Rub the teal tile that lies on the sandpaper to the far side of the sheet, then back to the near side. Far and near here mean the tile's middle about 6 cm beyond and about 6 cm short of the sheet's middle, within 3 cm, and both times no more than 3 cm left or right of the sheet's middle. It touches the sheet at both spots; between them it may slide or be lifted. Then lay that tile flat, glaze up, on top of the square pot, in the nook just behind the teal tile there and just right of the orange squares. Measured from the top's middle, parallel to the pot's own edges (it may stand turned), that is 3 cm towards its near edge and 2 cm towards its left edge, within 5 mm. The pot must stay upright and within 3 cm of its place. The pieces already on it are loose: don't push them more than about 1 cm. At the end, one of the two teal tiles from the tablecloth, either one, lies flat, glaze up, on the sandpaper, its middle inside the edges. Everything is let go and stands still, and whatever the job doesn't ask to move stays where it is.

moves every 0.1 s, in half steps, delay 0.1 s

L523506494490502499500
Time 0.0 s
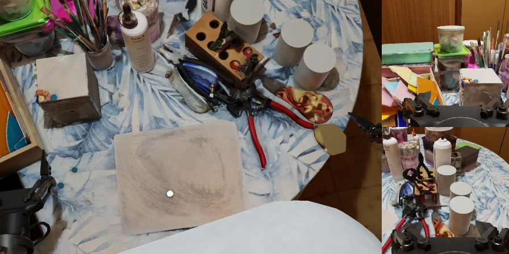C572 R585716333451558565577496563090e590700205 L421720309487528595599498514090e446696151

L544514490481504501500
L563508489477506500460
L570510489475508499460e468508512
L562504493480506498460e462510516
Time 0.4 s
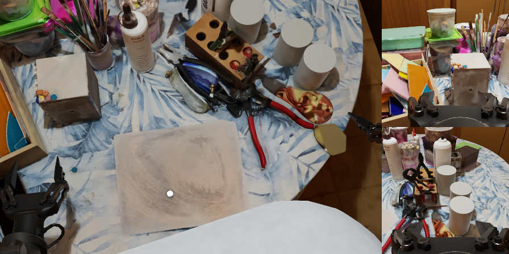C572 R585716333451558565577496563090e590700205 L430724306490543590599500511069e443696152

L563508491479508500467
L570510489475508499479
L565510489479510502490e256466618
L567518484472510504500e308472649
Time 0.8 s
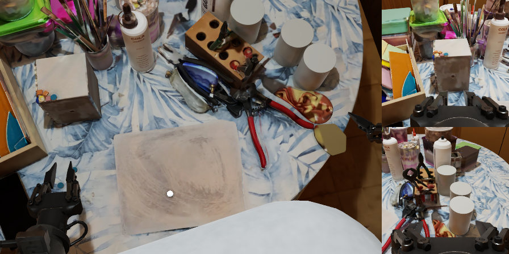C572 R585716333451558565577496563090e590700205 L442726304493557582600500508029e419695162

L572522481470510504500e375488660
L562510493479510502500
L560516494479510502500
L563526489475508501500e487514619
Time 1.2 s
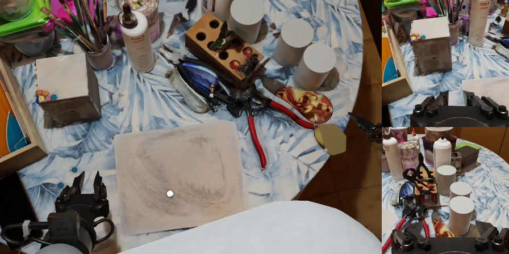C572 R585716333451558565577496563090e590700205 L455731300497572569600502503028e394693189

L556522493479508500500
L552526494479506500500
L555536491475506501500e503500599
L550530493479506502500e436398704
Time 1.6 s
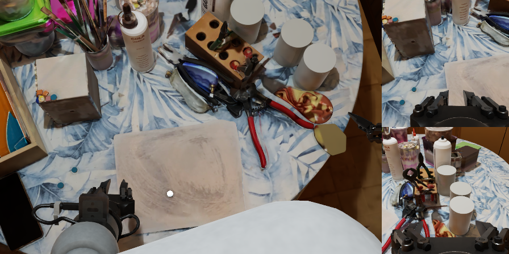C572 R585716333451558565577496563090e590700205 L468737296501584555600501498028e394695211

L536532498479506507500e450380706
L535544495475508507500e499424649
L535540500478508504500
L534542497479506502500
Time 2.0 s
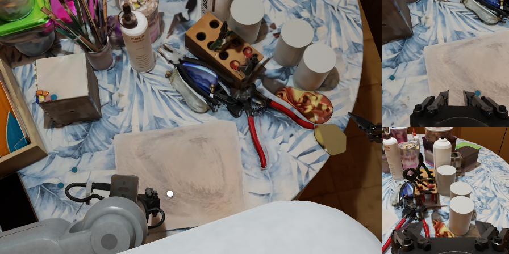C572 R585716333451558565577496563090e590700205 L478745294502592539600500493028e389680244

L533546493477504502500e531488559
L530540496480502503500e526476562
L515528504487502502500
L513526499494502500500
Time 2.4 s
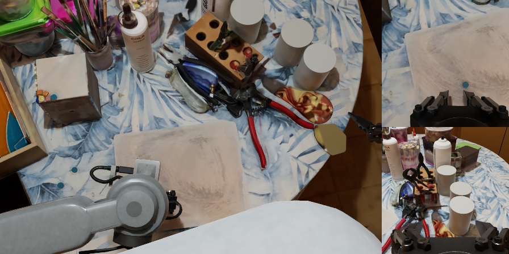C572 R585716333451558565577496563090e590700205 L485753292503597524599500489028e395678255

L510524501e510478532
L514522494e509468540
L506514502499502504500
L504514499
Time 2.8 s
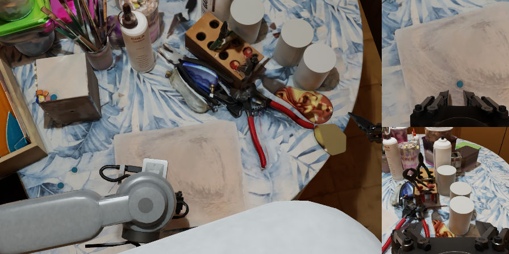C572 R585716333451558565577496563090e590700205 L488757291503597522599499489028e397675261

L506512500e507476527
L507514498e508468531
L504512501500500500500
L502510501
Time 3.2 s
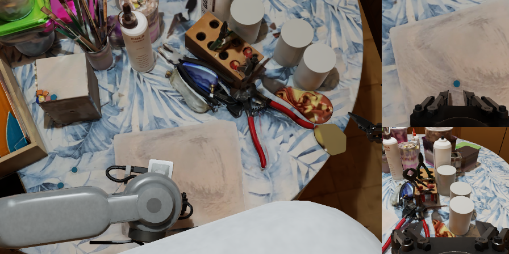C572 R585716333451558565577496563090e590700205 L490759291503598522599499488028e399671265

L500504500e504482516
Le504482516
hold
hold
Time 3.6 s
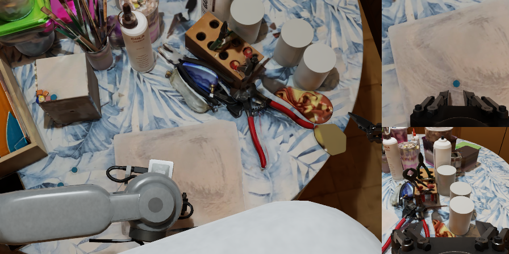C572 R585716333451558565577496563090e590700205 L490760291503598522599499489028e400669267

hold
hold
hold
hold
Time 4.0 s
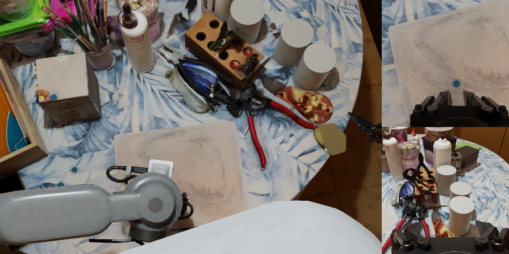C572 R585716333451558565577496563090e590700205 L490760291503598522599499489028e400669267

hold
hold
L501504504
L502508509
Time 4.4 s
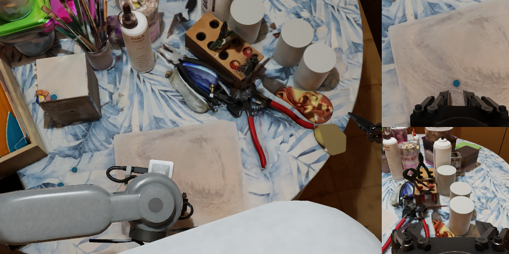C572 R585716333451558565577496563090e590700205 L490760291503598521599499489028e400669267

L501510511e509480519
L501510511e510476524
L498510514
L497510510
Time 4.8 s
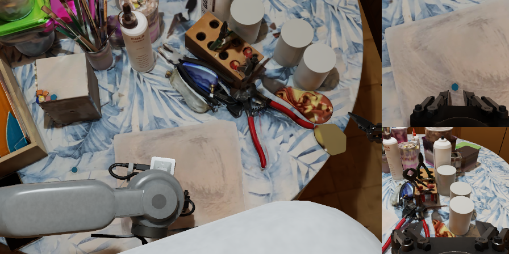C572 R585716333451558565577496563090e590700205 L491762293503598521599499489028e401666270

L498510508
L500512508e508486515
L501510504e510484517
L498508508
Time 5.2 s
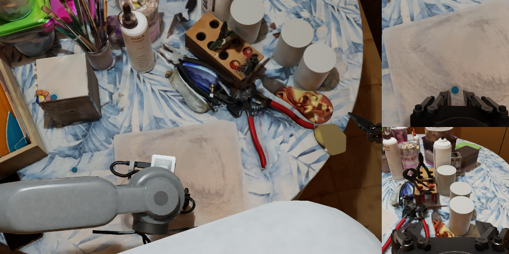C572 R585716333451558565577496563090e590700205 L491764294503598521599499489028e402665271

L498512506
L499510504
L498510499
L501510498
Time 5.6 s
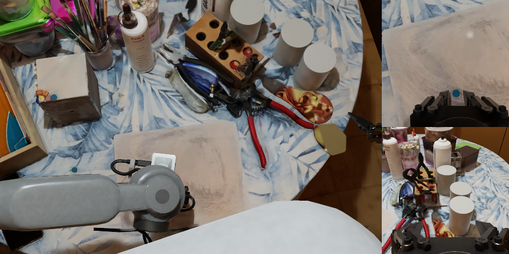C572 R585716333451558565577496563090e590700205 L491766295503598522599499489028e403664272

L499510498
L500508500e505496505
L500508500e504494507
L498508501
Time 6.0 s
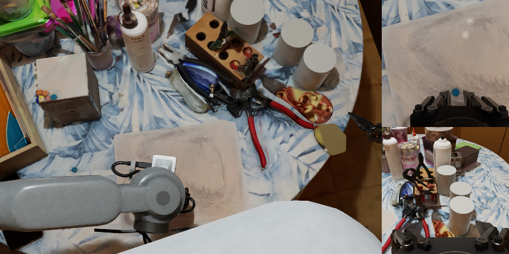C572 R585716333451558565577496563090e590700205 L491767295503598521599499489028e404665273

L500500500
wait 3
L498498499
L498498501
L498498501500500500478
L498498501500500500478
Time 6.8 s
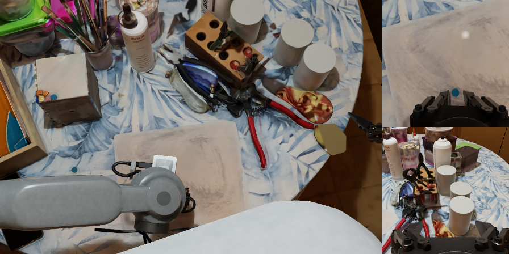C572 R585716333451558565577496563090e590700205 L491767295503598522599499489023e404664273

L498500501500500500487
L500500500500500500494
L500500500500500500494
L500500500500500500494
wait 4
L501500517
L503504534
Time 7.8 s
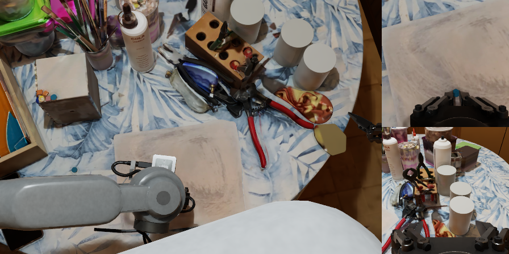C572 R585716333451558565577496563090e590700205 L491767295503598521599499489012e404664273

L506508560
L504506574
L497500562
L491494562e508506502
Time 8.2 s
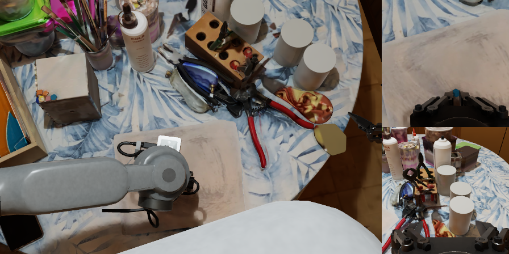C572 R585716333451558565577496563090e590700205 L493767305504598521599498488012e407663276

L500496566e513512504
L505502555
L505508541
L504508538
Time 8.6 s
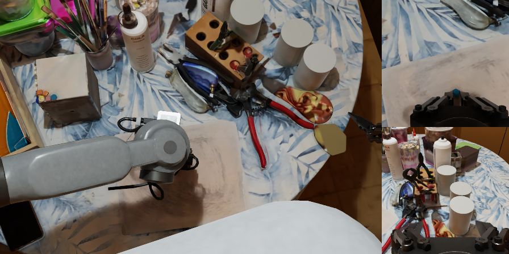C572 R585716333451558565577496563090e590700205 L493767316503598521599499489012e409664277

L505506512
L502504484
L508504448e493526481
L516506428e492534477
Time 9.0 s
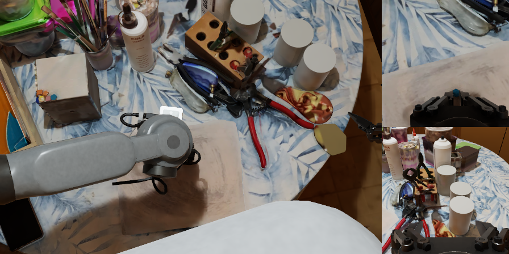C572 R585716333451558565577496563090e590700205 L494767317503597523599500489012e411665277

L522508417
L521508421
L512506443
L510506451
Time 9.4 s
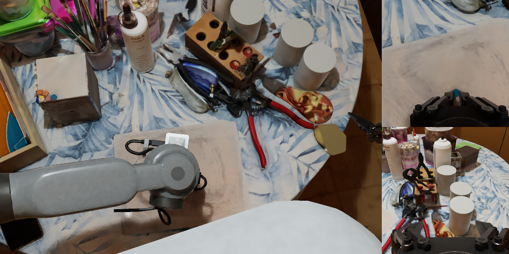C572 R585716333451558565577496563090e590700205 L497767305503597523599499489012e409670274

L507508452
L509508455
L507506460
L504506464
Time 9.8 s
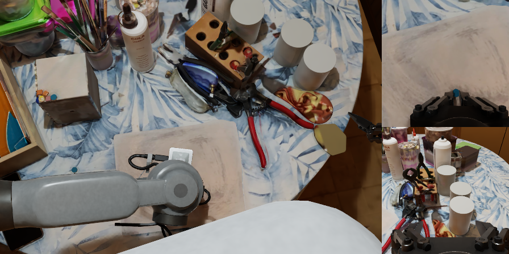C572 R585716333451558565577496563090e590700205 L498767299503597523599499489012e409671273

L502506470
L503508474
L503508476e505494505
L503508474e504492507
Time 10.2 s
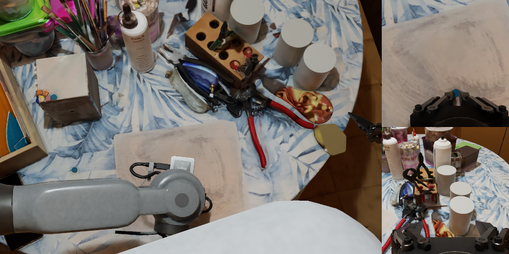C572 R585716333451558565577496563090e590700205 L499767295503597523599499490012e410672272

L503508468
L501508473
L502506480
L500506485
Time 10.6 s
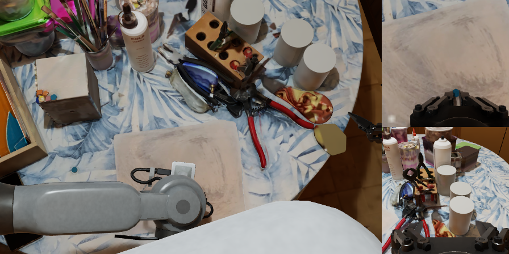C572 R585716333451558565577496563090e590700205 L499767293503597523599499489012e410671273

L500506485
L500500500500500500490
hold
hold
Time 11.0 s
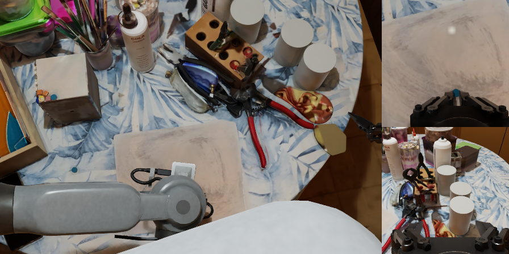C572 R585716333451558565577496563090e590700205 L500767293503597523599499489012e410670273

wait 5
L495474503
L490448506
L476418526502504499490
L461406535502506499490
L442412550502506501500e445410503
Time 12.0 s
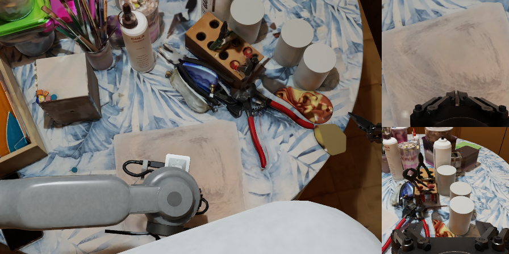C572 R585716333451558565577496563090e590700205 L496756294504598522599499487004e405664274

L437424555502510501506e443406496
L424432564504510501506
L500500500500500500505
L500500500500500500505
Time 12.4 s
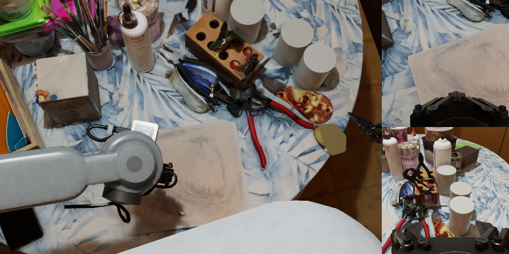C572 R585716333451558565577496563090e590700205 L484743304504597522599500483001e395649272

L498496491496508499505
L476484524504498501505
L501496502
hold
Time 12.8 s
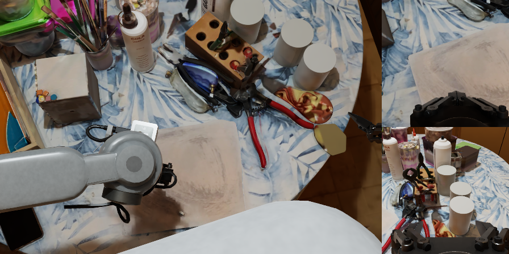C572 R585716333451558565577496563090e590700205 L484743303505598521598499481002e395649272

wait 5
L513510489500510500525
L526520476500520500525
L539532459500526500517
L545538452500530500500e534500526
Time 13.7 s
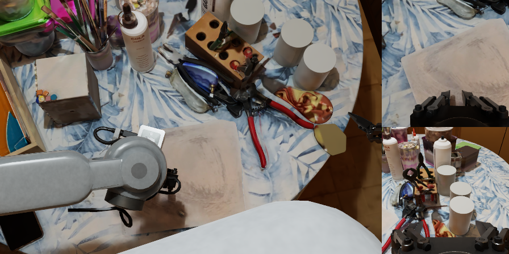C572 R585716333451558565577496563090e590700205 L487745301507597522596500472024e397650274

L534530462498524501500e530490525
L522530473499522502500
L523532477500522500500
L523534471498520501500
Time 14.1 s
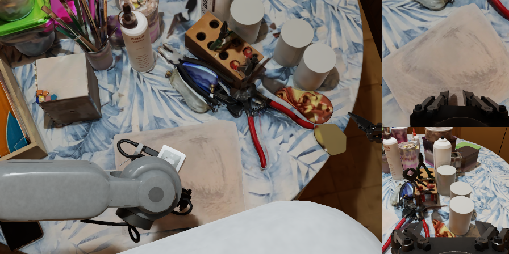C572 R585716333451558565577496563090e590700205 L494752294511597520589499455026e402650277

L516524482499514502500
L510522486500510500500e517496513
L510522488500508500500e517492513
L504518493499506502500
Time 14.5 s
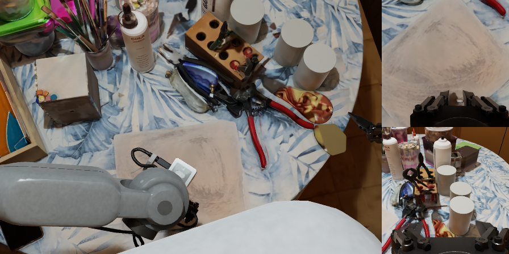C572 R585716333451558565577496563090e590700205 L498757289513598518584499446026e405652279

L505516495500506500500
L505514495
L505514491499504502500
L506514493499506502500e514498508
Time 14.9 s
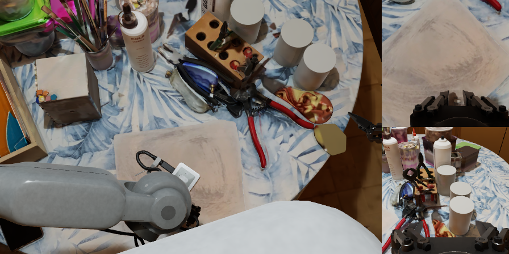C572 R585716333451558565577496563090e590700205 L499759288513598518582499443026e407652280

L504514495
L500508500
hold
hold
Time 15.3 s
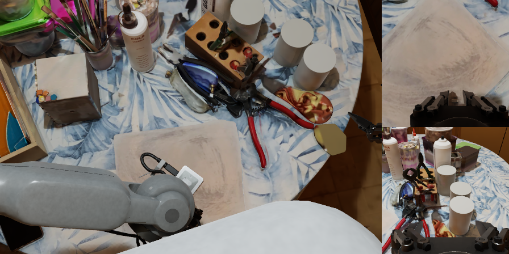C572 R585716333451558565577496563090e590700205 L500761287513598517580500441026e409652281

hold
L489502487500500500480
L482504476500502500480
L482502476498502499487
L487502480
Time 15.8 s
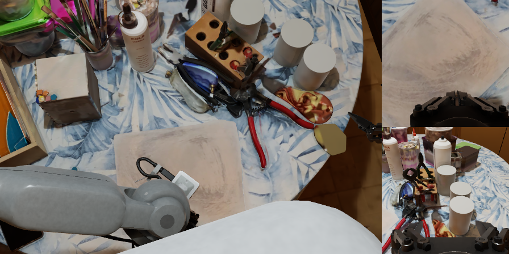C572 R585716333451558565577496563090e590700205 L498761285513598517580500440005e407652280

L488504484
L488506484
L491504489
L496508493
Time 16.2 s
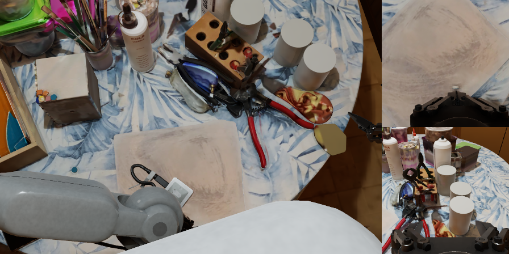C572 R585716333451558565577496563090e590700205 L496762282513598517580499440003e405652279

L499512496
L497510497
L498508499
L499510502e507498504
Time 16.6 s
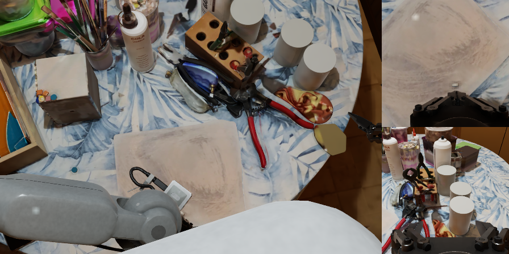C572 R585716333451558565577496563090e590700205 L495764281514598517580499440003e405653279

L500508500e507498506
hold
hold
hold
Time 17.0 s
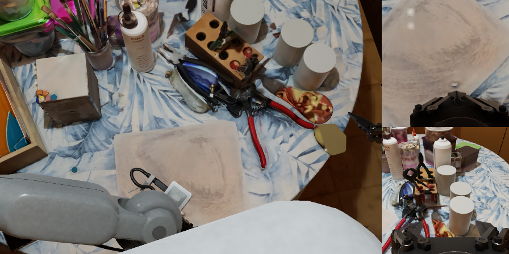C572 R585716333451558565577496563090e590700205 L496765281514598516580499440003e406653279

L500500506
L504502509
L506502510
L507500510
L506498508
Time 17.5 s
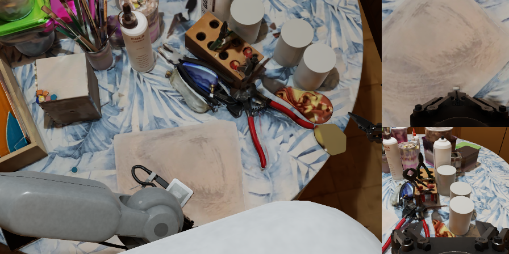C572 R585716333451558565577496563090e590700205 L496765283513598517580499440003e406653280

L506498508
L506500508
L507500510
L505496505
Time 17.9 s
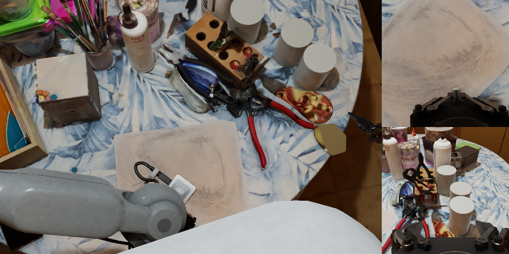C572 R585716333451558565577496563090e590700205 L497765285513598517580499440003e407653280

L503492503
L501492502500500500524
L503494503500500500524
L502496501500500500516
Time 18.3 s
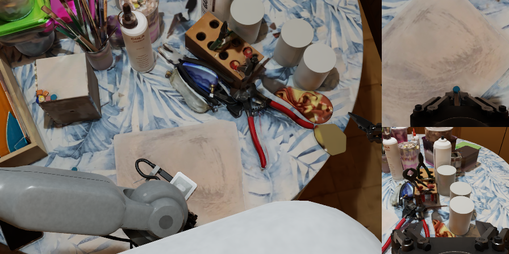C572 R585716333451558565577496563090e590700205 L498764285513598517580499440016e408652281

hold
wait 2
L503502503
L505506505
L505510505
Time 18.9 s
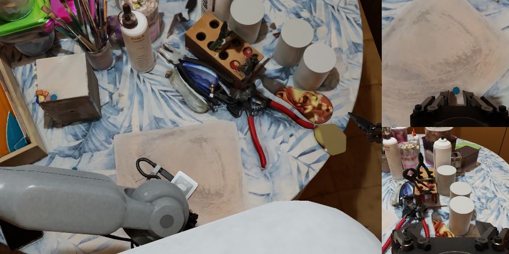C572 R585716333451558565577496563090e590700205 L498764286513598517580499440026e408653281

L505512504
L502512501
L500510500
L501510498
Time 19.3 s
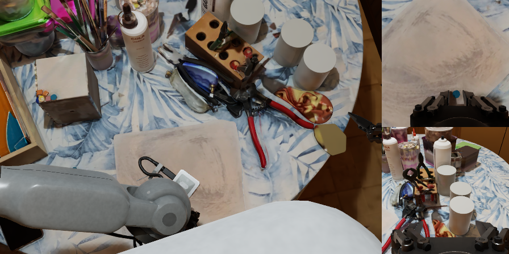C572 R585716333451558565577496563090e590700205 L499766287513598517580499440026e409654281

L500510500
L501510498
L500510500
L501510498
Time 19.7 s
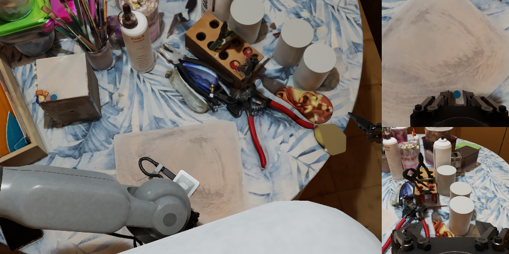C572 R585716333451558565577496563090e590700205 L499767287513598517580499440026e409654281

L500500500
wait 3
L499498498
L499498496
L499498496
hold
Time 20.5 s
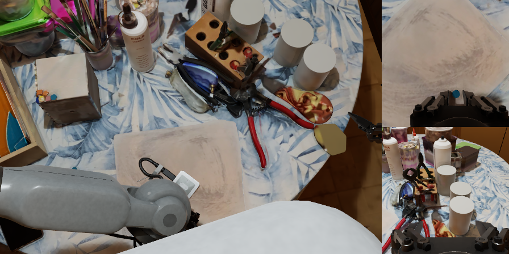C572 R585716333451558565577496563090e590700205 L499767286513598517580499440026e409654281

L498500499500500500479
L498500499500500500480
L498500499500500500488
L500500500500500500494
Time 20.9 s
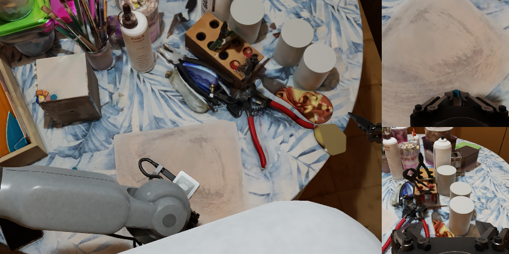C572 R585716333451558565577496563090e590700205 L499767286513598517580499440012e409654281

L500500500500500500494
L500500500500500500494
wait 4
L495472505
L490446507
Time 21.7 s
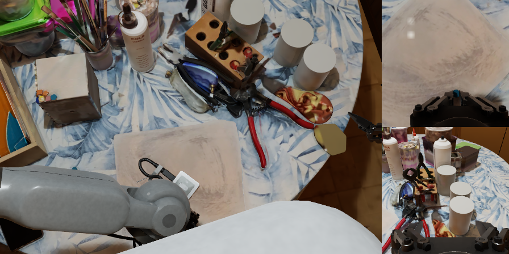C572 R585716333451558565577496563090e590700205 L498766286513598516580499440012e408653281

L476418526502498501490
L463406535502496501490
L445414553502492499490
L436428559501490498490
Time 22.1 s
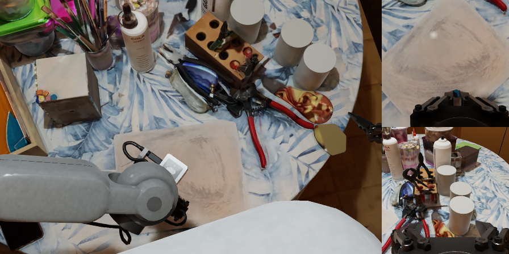C572 R585716333451558565577496563090e590700205 L492751291513598517582499442012e402641279

L439446555502490501490e464414479
L449458548502494501490e481414486
L448464543501496502490
L462478531
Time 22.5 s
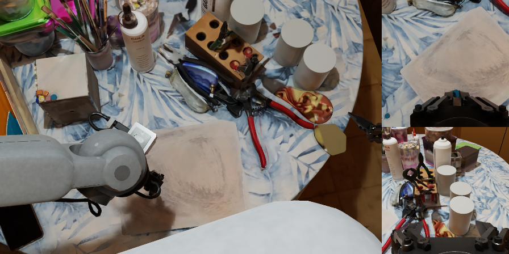C572 R585716333451558565577496563090e590700205 L480740301512598518584499446012e394626275

L467476530500494500490e496444491
L461470535501494498490e498430487
L446462551504492501490
L462478531
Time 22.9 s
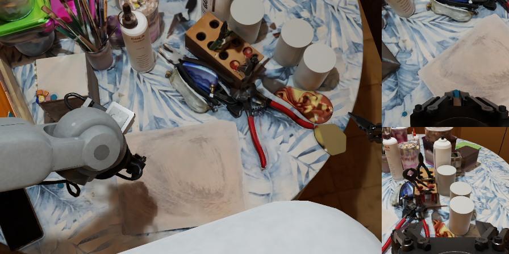C572 R585716333451558565577496563090e590700205 L473734308512598518586499450012e392615271

L467476530499496502490e505450489
L459470534500496500490e508438488
L444462551503492503490
L460478530499494502490
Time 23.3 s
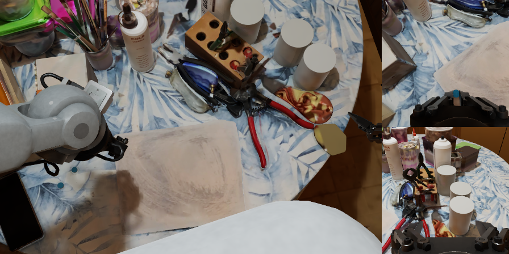C572 R585716333451558565577496563090e590700205 L465729314511598519588499453012e392606268

L467480530500496500490
L456476539500494500490e510452488
L444472551502492501490e516442488
L459480536
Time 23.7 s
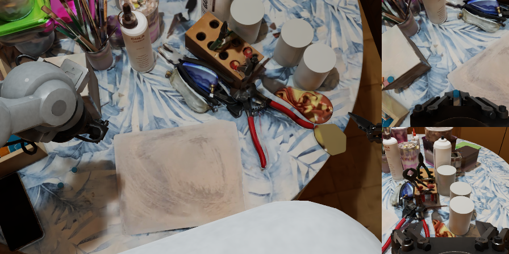C572 R585716333451558565577496563090e590700205 L457724321511598518590498456012e391601265

L457492534501494502490
L451494540e511478499
L440494551500492500490e516472501
L457494535501494502490
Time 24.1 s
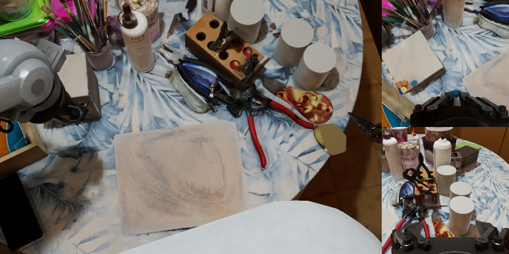C572 R585716333451558565577496563090e590700205 L448722328510598519591499459012e393595264

L458502532501496502490
L460508532500496500490e520488512
L456510537e527482516
L460506530
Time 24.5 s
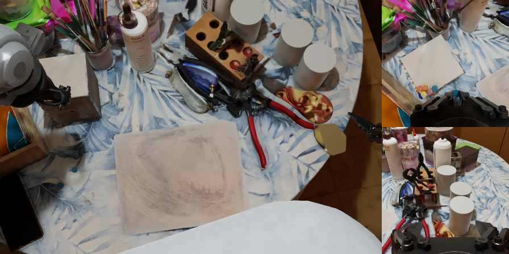C572 R585716333451558565577496563090e590700205 L440722335509598519592499462012e395593265

L468504524499496502490
L479510517e529486516
L486514513e538478519
L483510510
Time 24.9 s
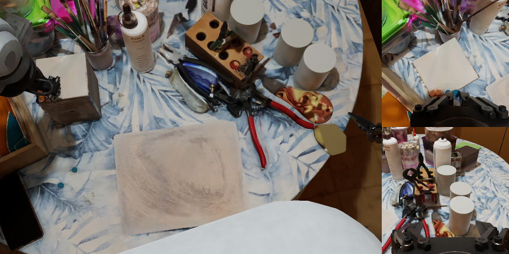C572 R585716333451558565577496563090e590700205 L435724339509598519593499463012e399591267

L485508510
L489510509e525490513
L491512508e533486516
L487508509
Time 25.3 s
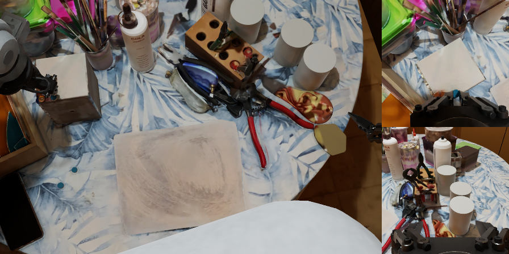C572 R585716333451558565577496563090e590700205 L433726341509598519593499463012e403590270

L490504507
L497502503
hold
hold
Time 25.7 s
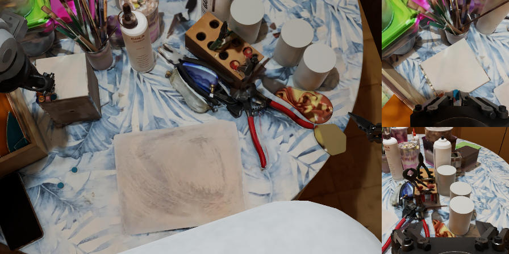C572 R585716333451558565577496563090e590700205 L432726342508598519593500464012e405589271

L499506504
L496510507
L496508507
L496508505e516498509
L497512503e518498511
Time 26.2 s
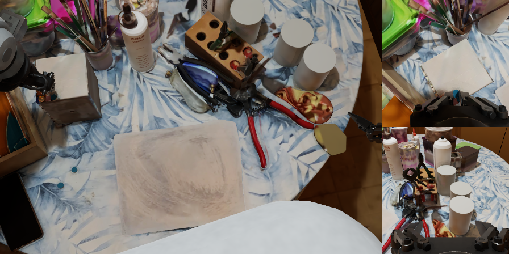C572 R585716333451558565577496563090e590700205 L431728343508598519593499464012e406590272

L496512501
L498510501
L500508500
L500506500
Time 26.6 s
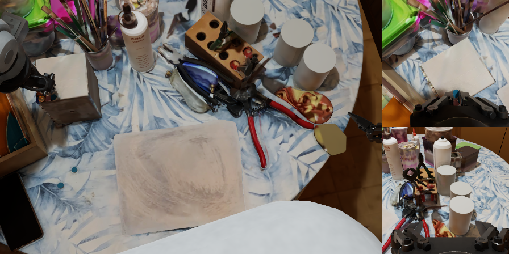C572 R585716333451558565577496563090e590700205 L431730343508598519593499463012e408591273

hold
hold
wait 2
L499500502500500500514
L500500500500500500507
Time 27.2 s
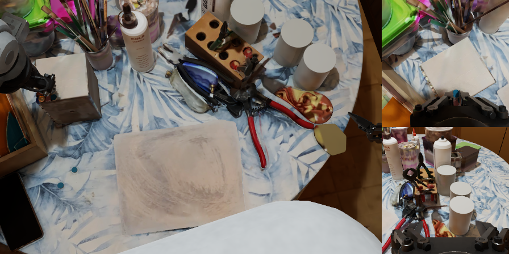C572 R585716333451558565577496563090e590700205 L431731343508598519593500464013e408591274

hold
hold
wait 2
L502486501
L501474502
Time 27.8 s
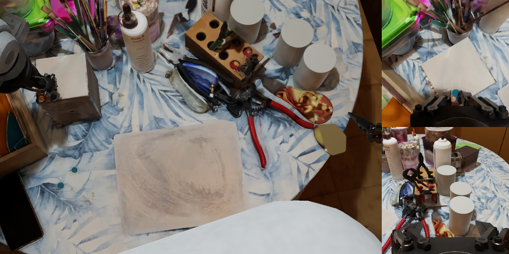C572 R585716333451558565577496563090e590700205 L431730343508598519593500464019e408590273

L503460488
L507454469
L510472444501494498508
L511490430500490500508
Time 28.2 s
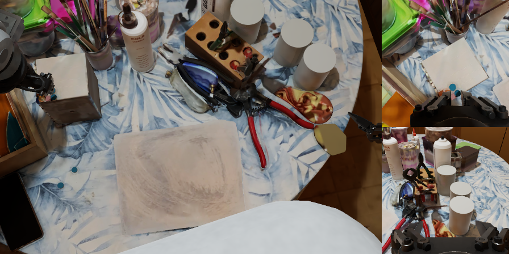C572 R585716333451558565577496563090e590700205 L431723340508598520594500465020e407585269

L512502422498490499506e492470471
L515506425498490499500
L511510424498488499500
L513512425498490499500
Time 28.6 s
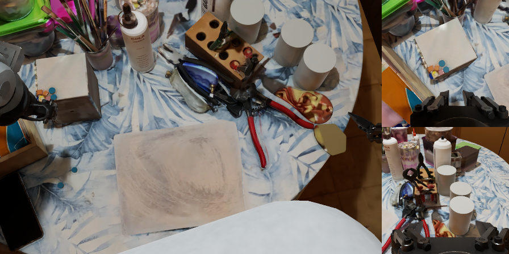C572 R585716333451558565577496563090e590700205 L434723326506598521596500473026e405580264

L510530436500490500500
L510548444500490500500
L509554446496490499500e471540508
L507560462496490499500e468552516
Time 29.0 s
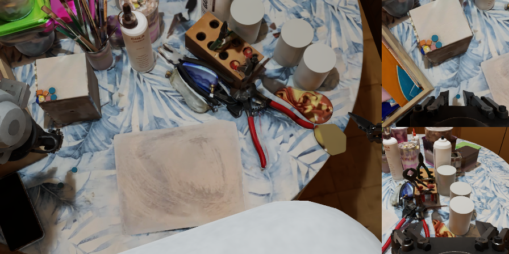C572 R585716333451558565577496563090e590700205 L435730314504598522598500480026e403581263

L508568479499488498500
L507570483501490498500
L503570488500490500500
L501568490498490501500
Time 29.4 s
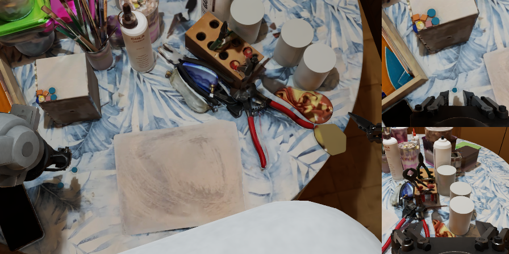C572 R585716333451558565577496563090e590700205 L436743309503598522599499488026e398592267

L500560492500490500500e481564515
L501542496500492500500e476552504
L503534497
L504528501
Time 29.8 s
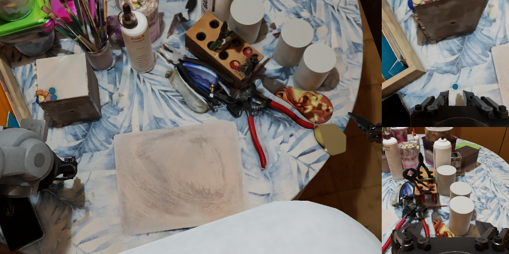C572 R585716333451558565577496563090e590700205 L436755307501598521600500495026e396603271

L501526498500498500500
L499522498
L498518499
L499516502502498501500
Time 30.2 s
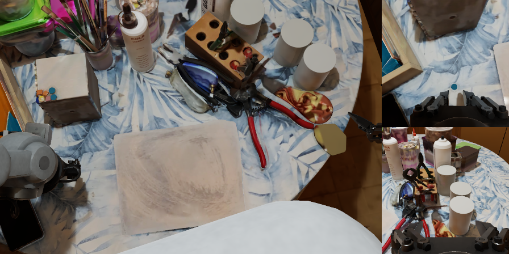C572 R585716333451558565577496563090e590700205 L437759307501598521600500496026e396607273

L499514502
L501516498
L500514500e492518498
L498508499e491512495
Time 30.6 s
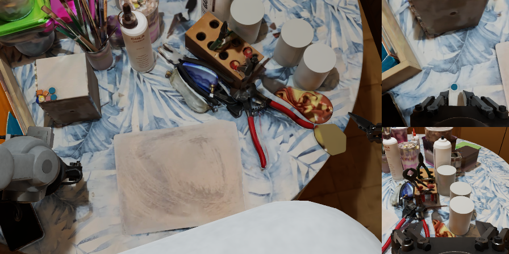C572 R585716333451558565577496563090e590700205 L437762307501598522600500497026e396610274

hold
hold
hold
hold
hold
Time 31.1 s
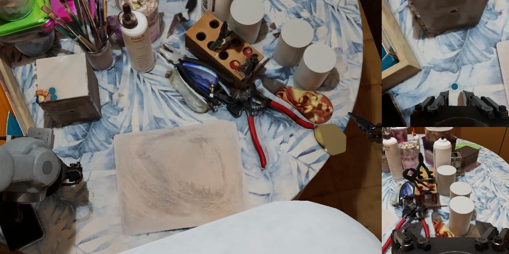C572 R585716333451558565577496563090e590700205 L436763307501598522600500497026e396611273

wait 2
L499504504
L500510508
L500508506
L500508506
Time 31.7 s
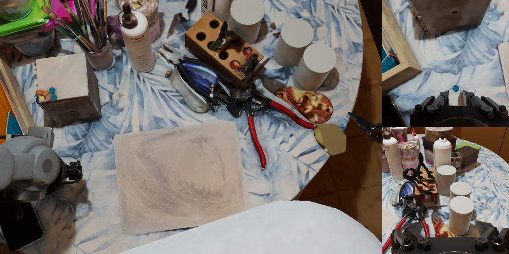C572 R585716333451558565577496563090e590700205 L436764308501598522600500497026e396612274

L500510506
L500512506
L501512504
L501510502
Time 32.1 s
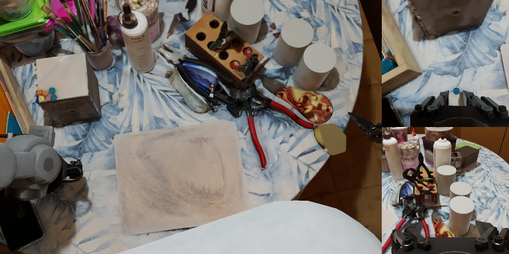C572 R585716333451558565577496563090e590700205 L436766309501598522600500497026e396614274

L502508501
L501508502e494512498
L501508502e493512496
L500508500
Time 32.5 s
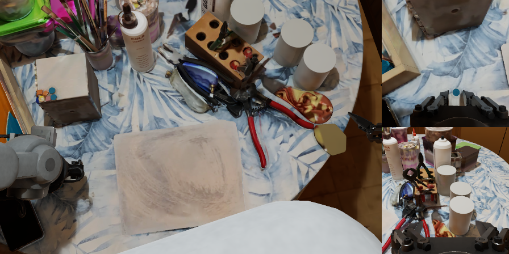C572 R585716333451558565577496563090e590700205 L436768309501598522600500496026e396616275

L500506500
L500508500
L500510500
L500500500
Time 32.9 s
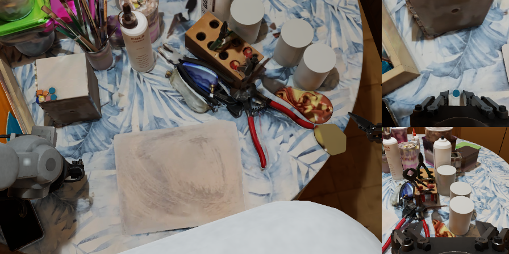C572 R585716333451558565577496563090e590700205 L436768309501598522600500497026e395617275

L500500500
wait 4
L502500501
L502502501500500500479
L502502501500500500479
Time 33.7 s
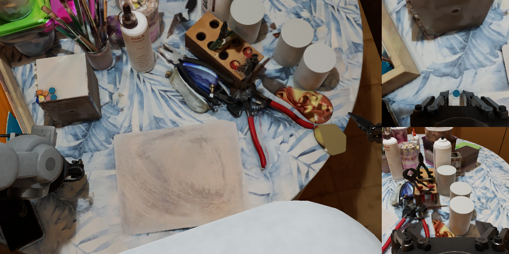C572 R585716333451558565577496563090e590700205 L436768309501598522600500497023e395617274

L500500500500500500487
L500500500500500500495
L500500500500500500495
L500500500500500500495
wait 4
L510480501
L518460501
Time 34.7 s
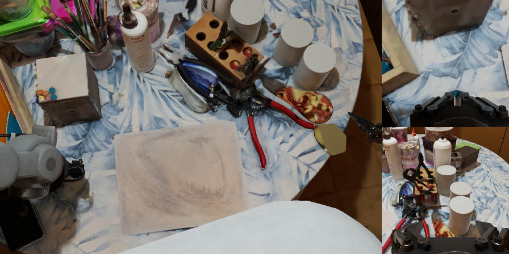C572 R585716333451558565577496563090e590700205 L436768309501598522600500497011e396616275

L544456506
L560464507
L557476504e503506503
L557486506e499522504
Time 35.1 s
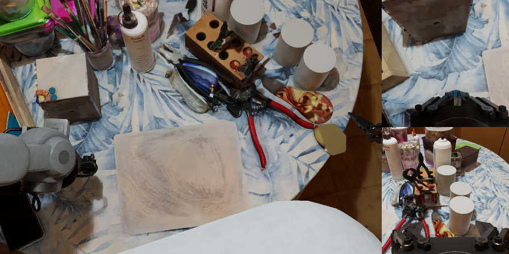C572 R585716333451558565577496563090e590700205 L445760310500598522600500497011e398613276

L568496503
L566498502
L563500505e507540512
L564500508e502554509
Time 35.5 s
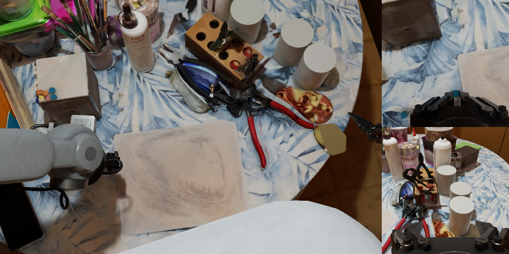C572 R585716333451558565577496563090e590700205 L457759311500598522600500496011e401617279

L565500506
L548512505
L534522505e503552505
L527522501e494560498
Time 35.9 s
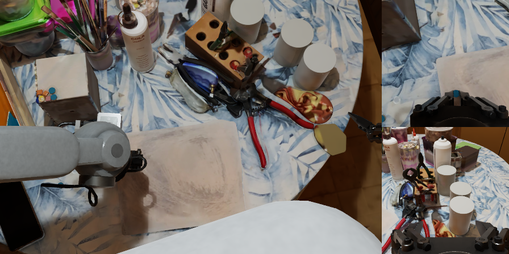C572 R585716333451558565577496563090e590700205 L468760312501598522600500496011e403625281

L525518501
L520514504
L513512504e499532498
L508508502e490534491
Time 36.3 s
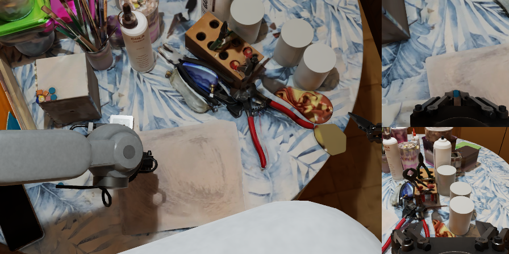C572 R585716333451558565577496563090e590700205 L472764313501598522600500496011e404633281

L506510500
L504512501
L501514502
L502514501e494528492
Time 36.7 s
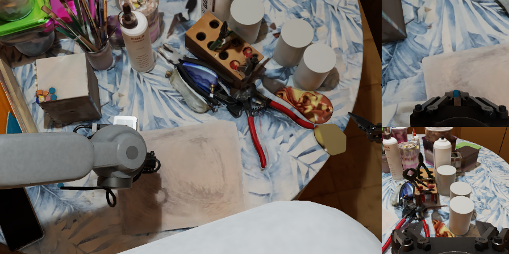C572 R585716333451558565577496563090e590700205 L473766313501598522600500497011e403638281

L500508500e492524491
hold
hold
hold
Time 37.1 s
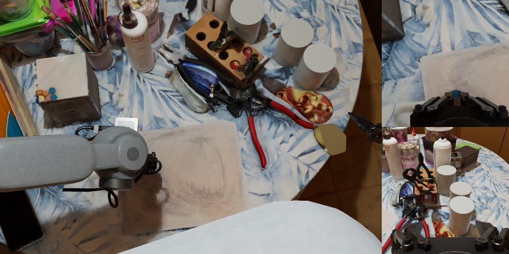C572 R585716333451558565577496563090e590700205 L474767313501598522600500496012e402641280

hold
L499500502500500500514
L499500502500500500513
L500500500500500500509
hold
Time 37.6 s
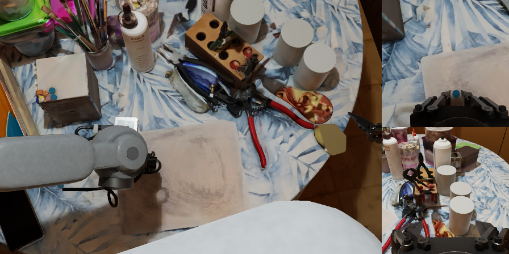C572 R585716333451558565577496563090e590700205 L473767313501598522600500497022e402641280

hold
hold
hold
L500458492500500500517
L501416484500500500517
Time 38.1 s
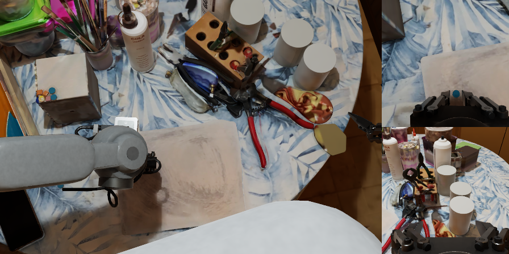C572 R585716333451558565577496563090e590700205 L473766312501598521600500497025e401640279

L504398470502502499511e456462471
L503404453e454474466
L507446462
L510480488
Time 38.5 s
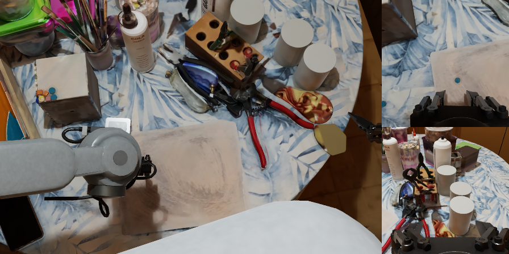C572 R585716333451558565577496563090e590700205 L472749306500598522600500497039e394633275

hold
hold
hold
hold
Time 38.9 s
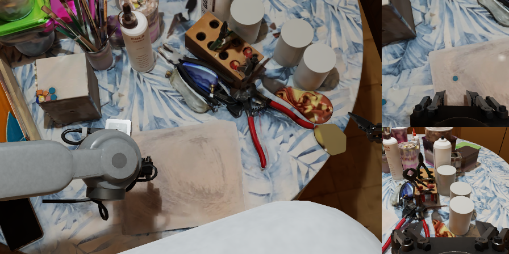C572 R585716333451558565577496563090e590700205 L473747306501597522600500496039e394633274

hold
hold
hold
hold
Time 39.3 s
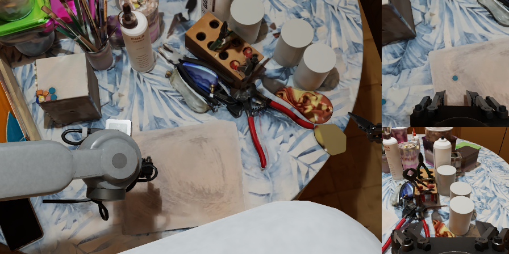C572 R585716333451558565577496563090e590700205 L473747305501598522600500496039e394633274

hold
hold
hold
hold
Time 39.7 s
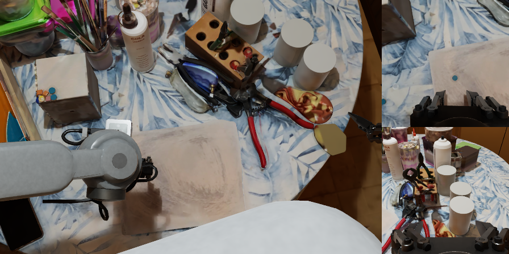C572 R585716333451558565577496563090e590700205 L473747305501598522600500496039e394633274

done
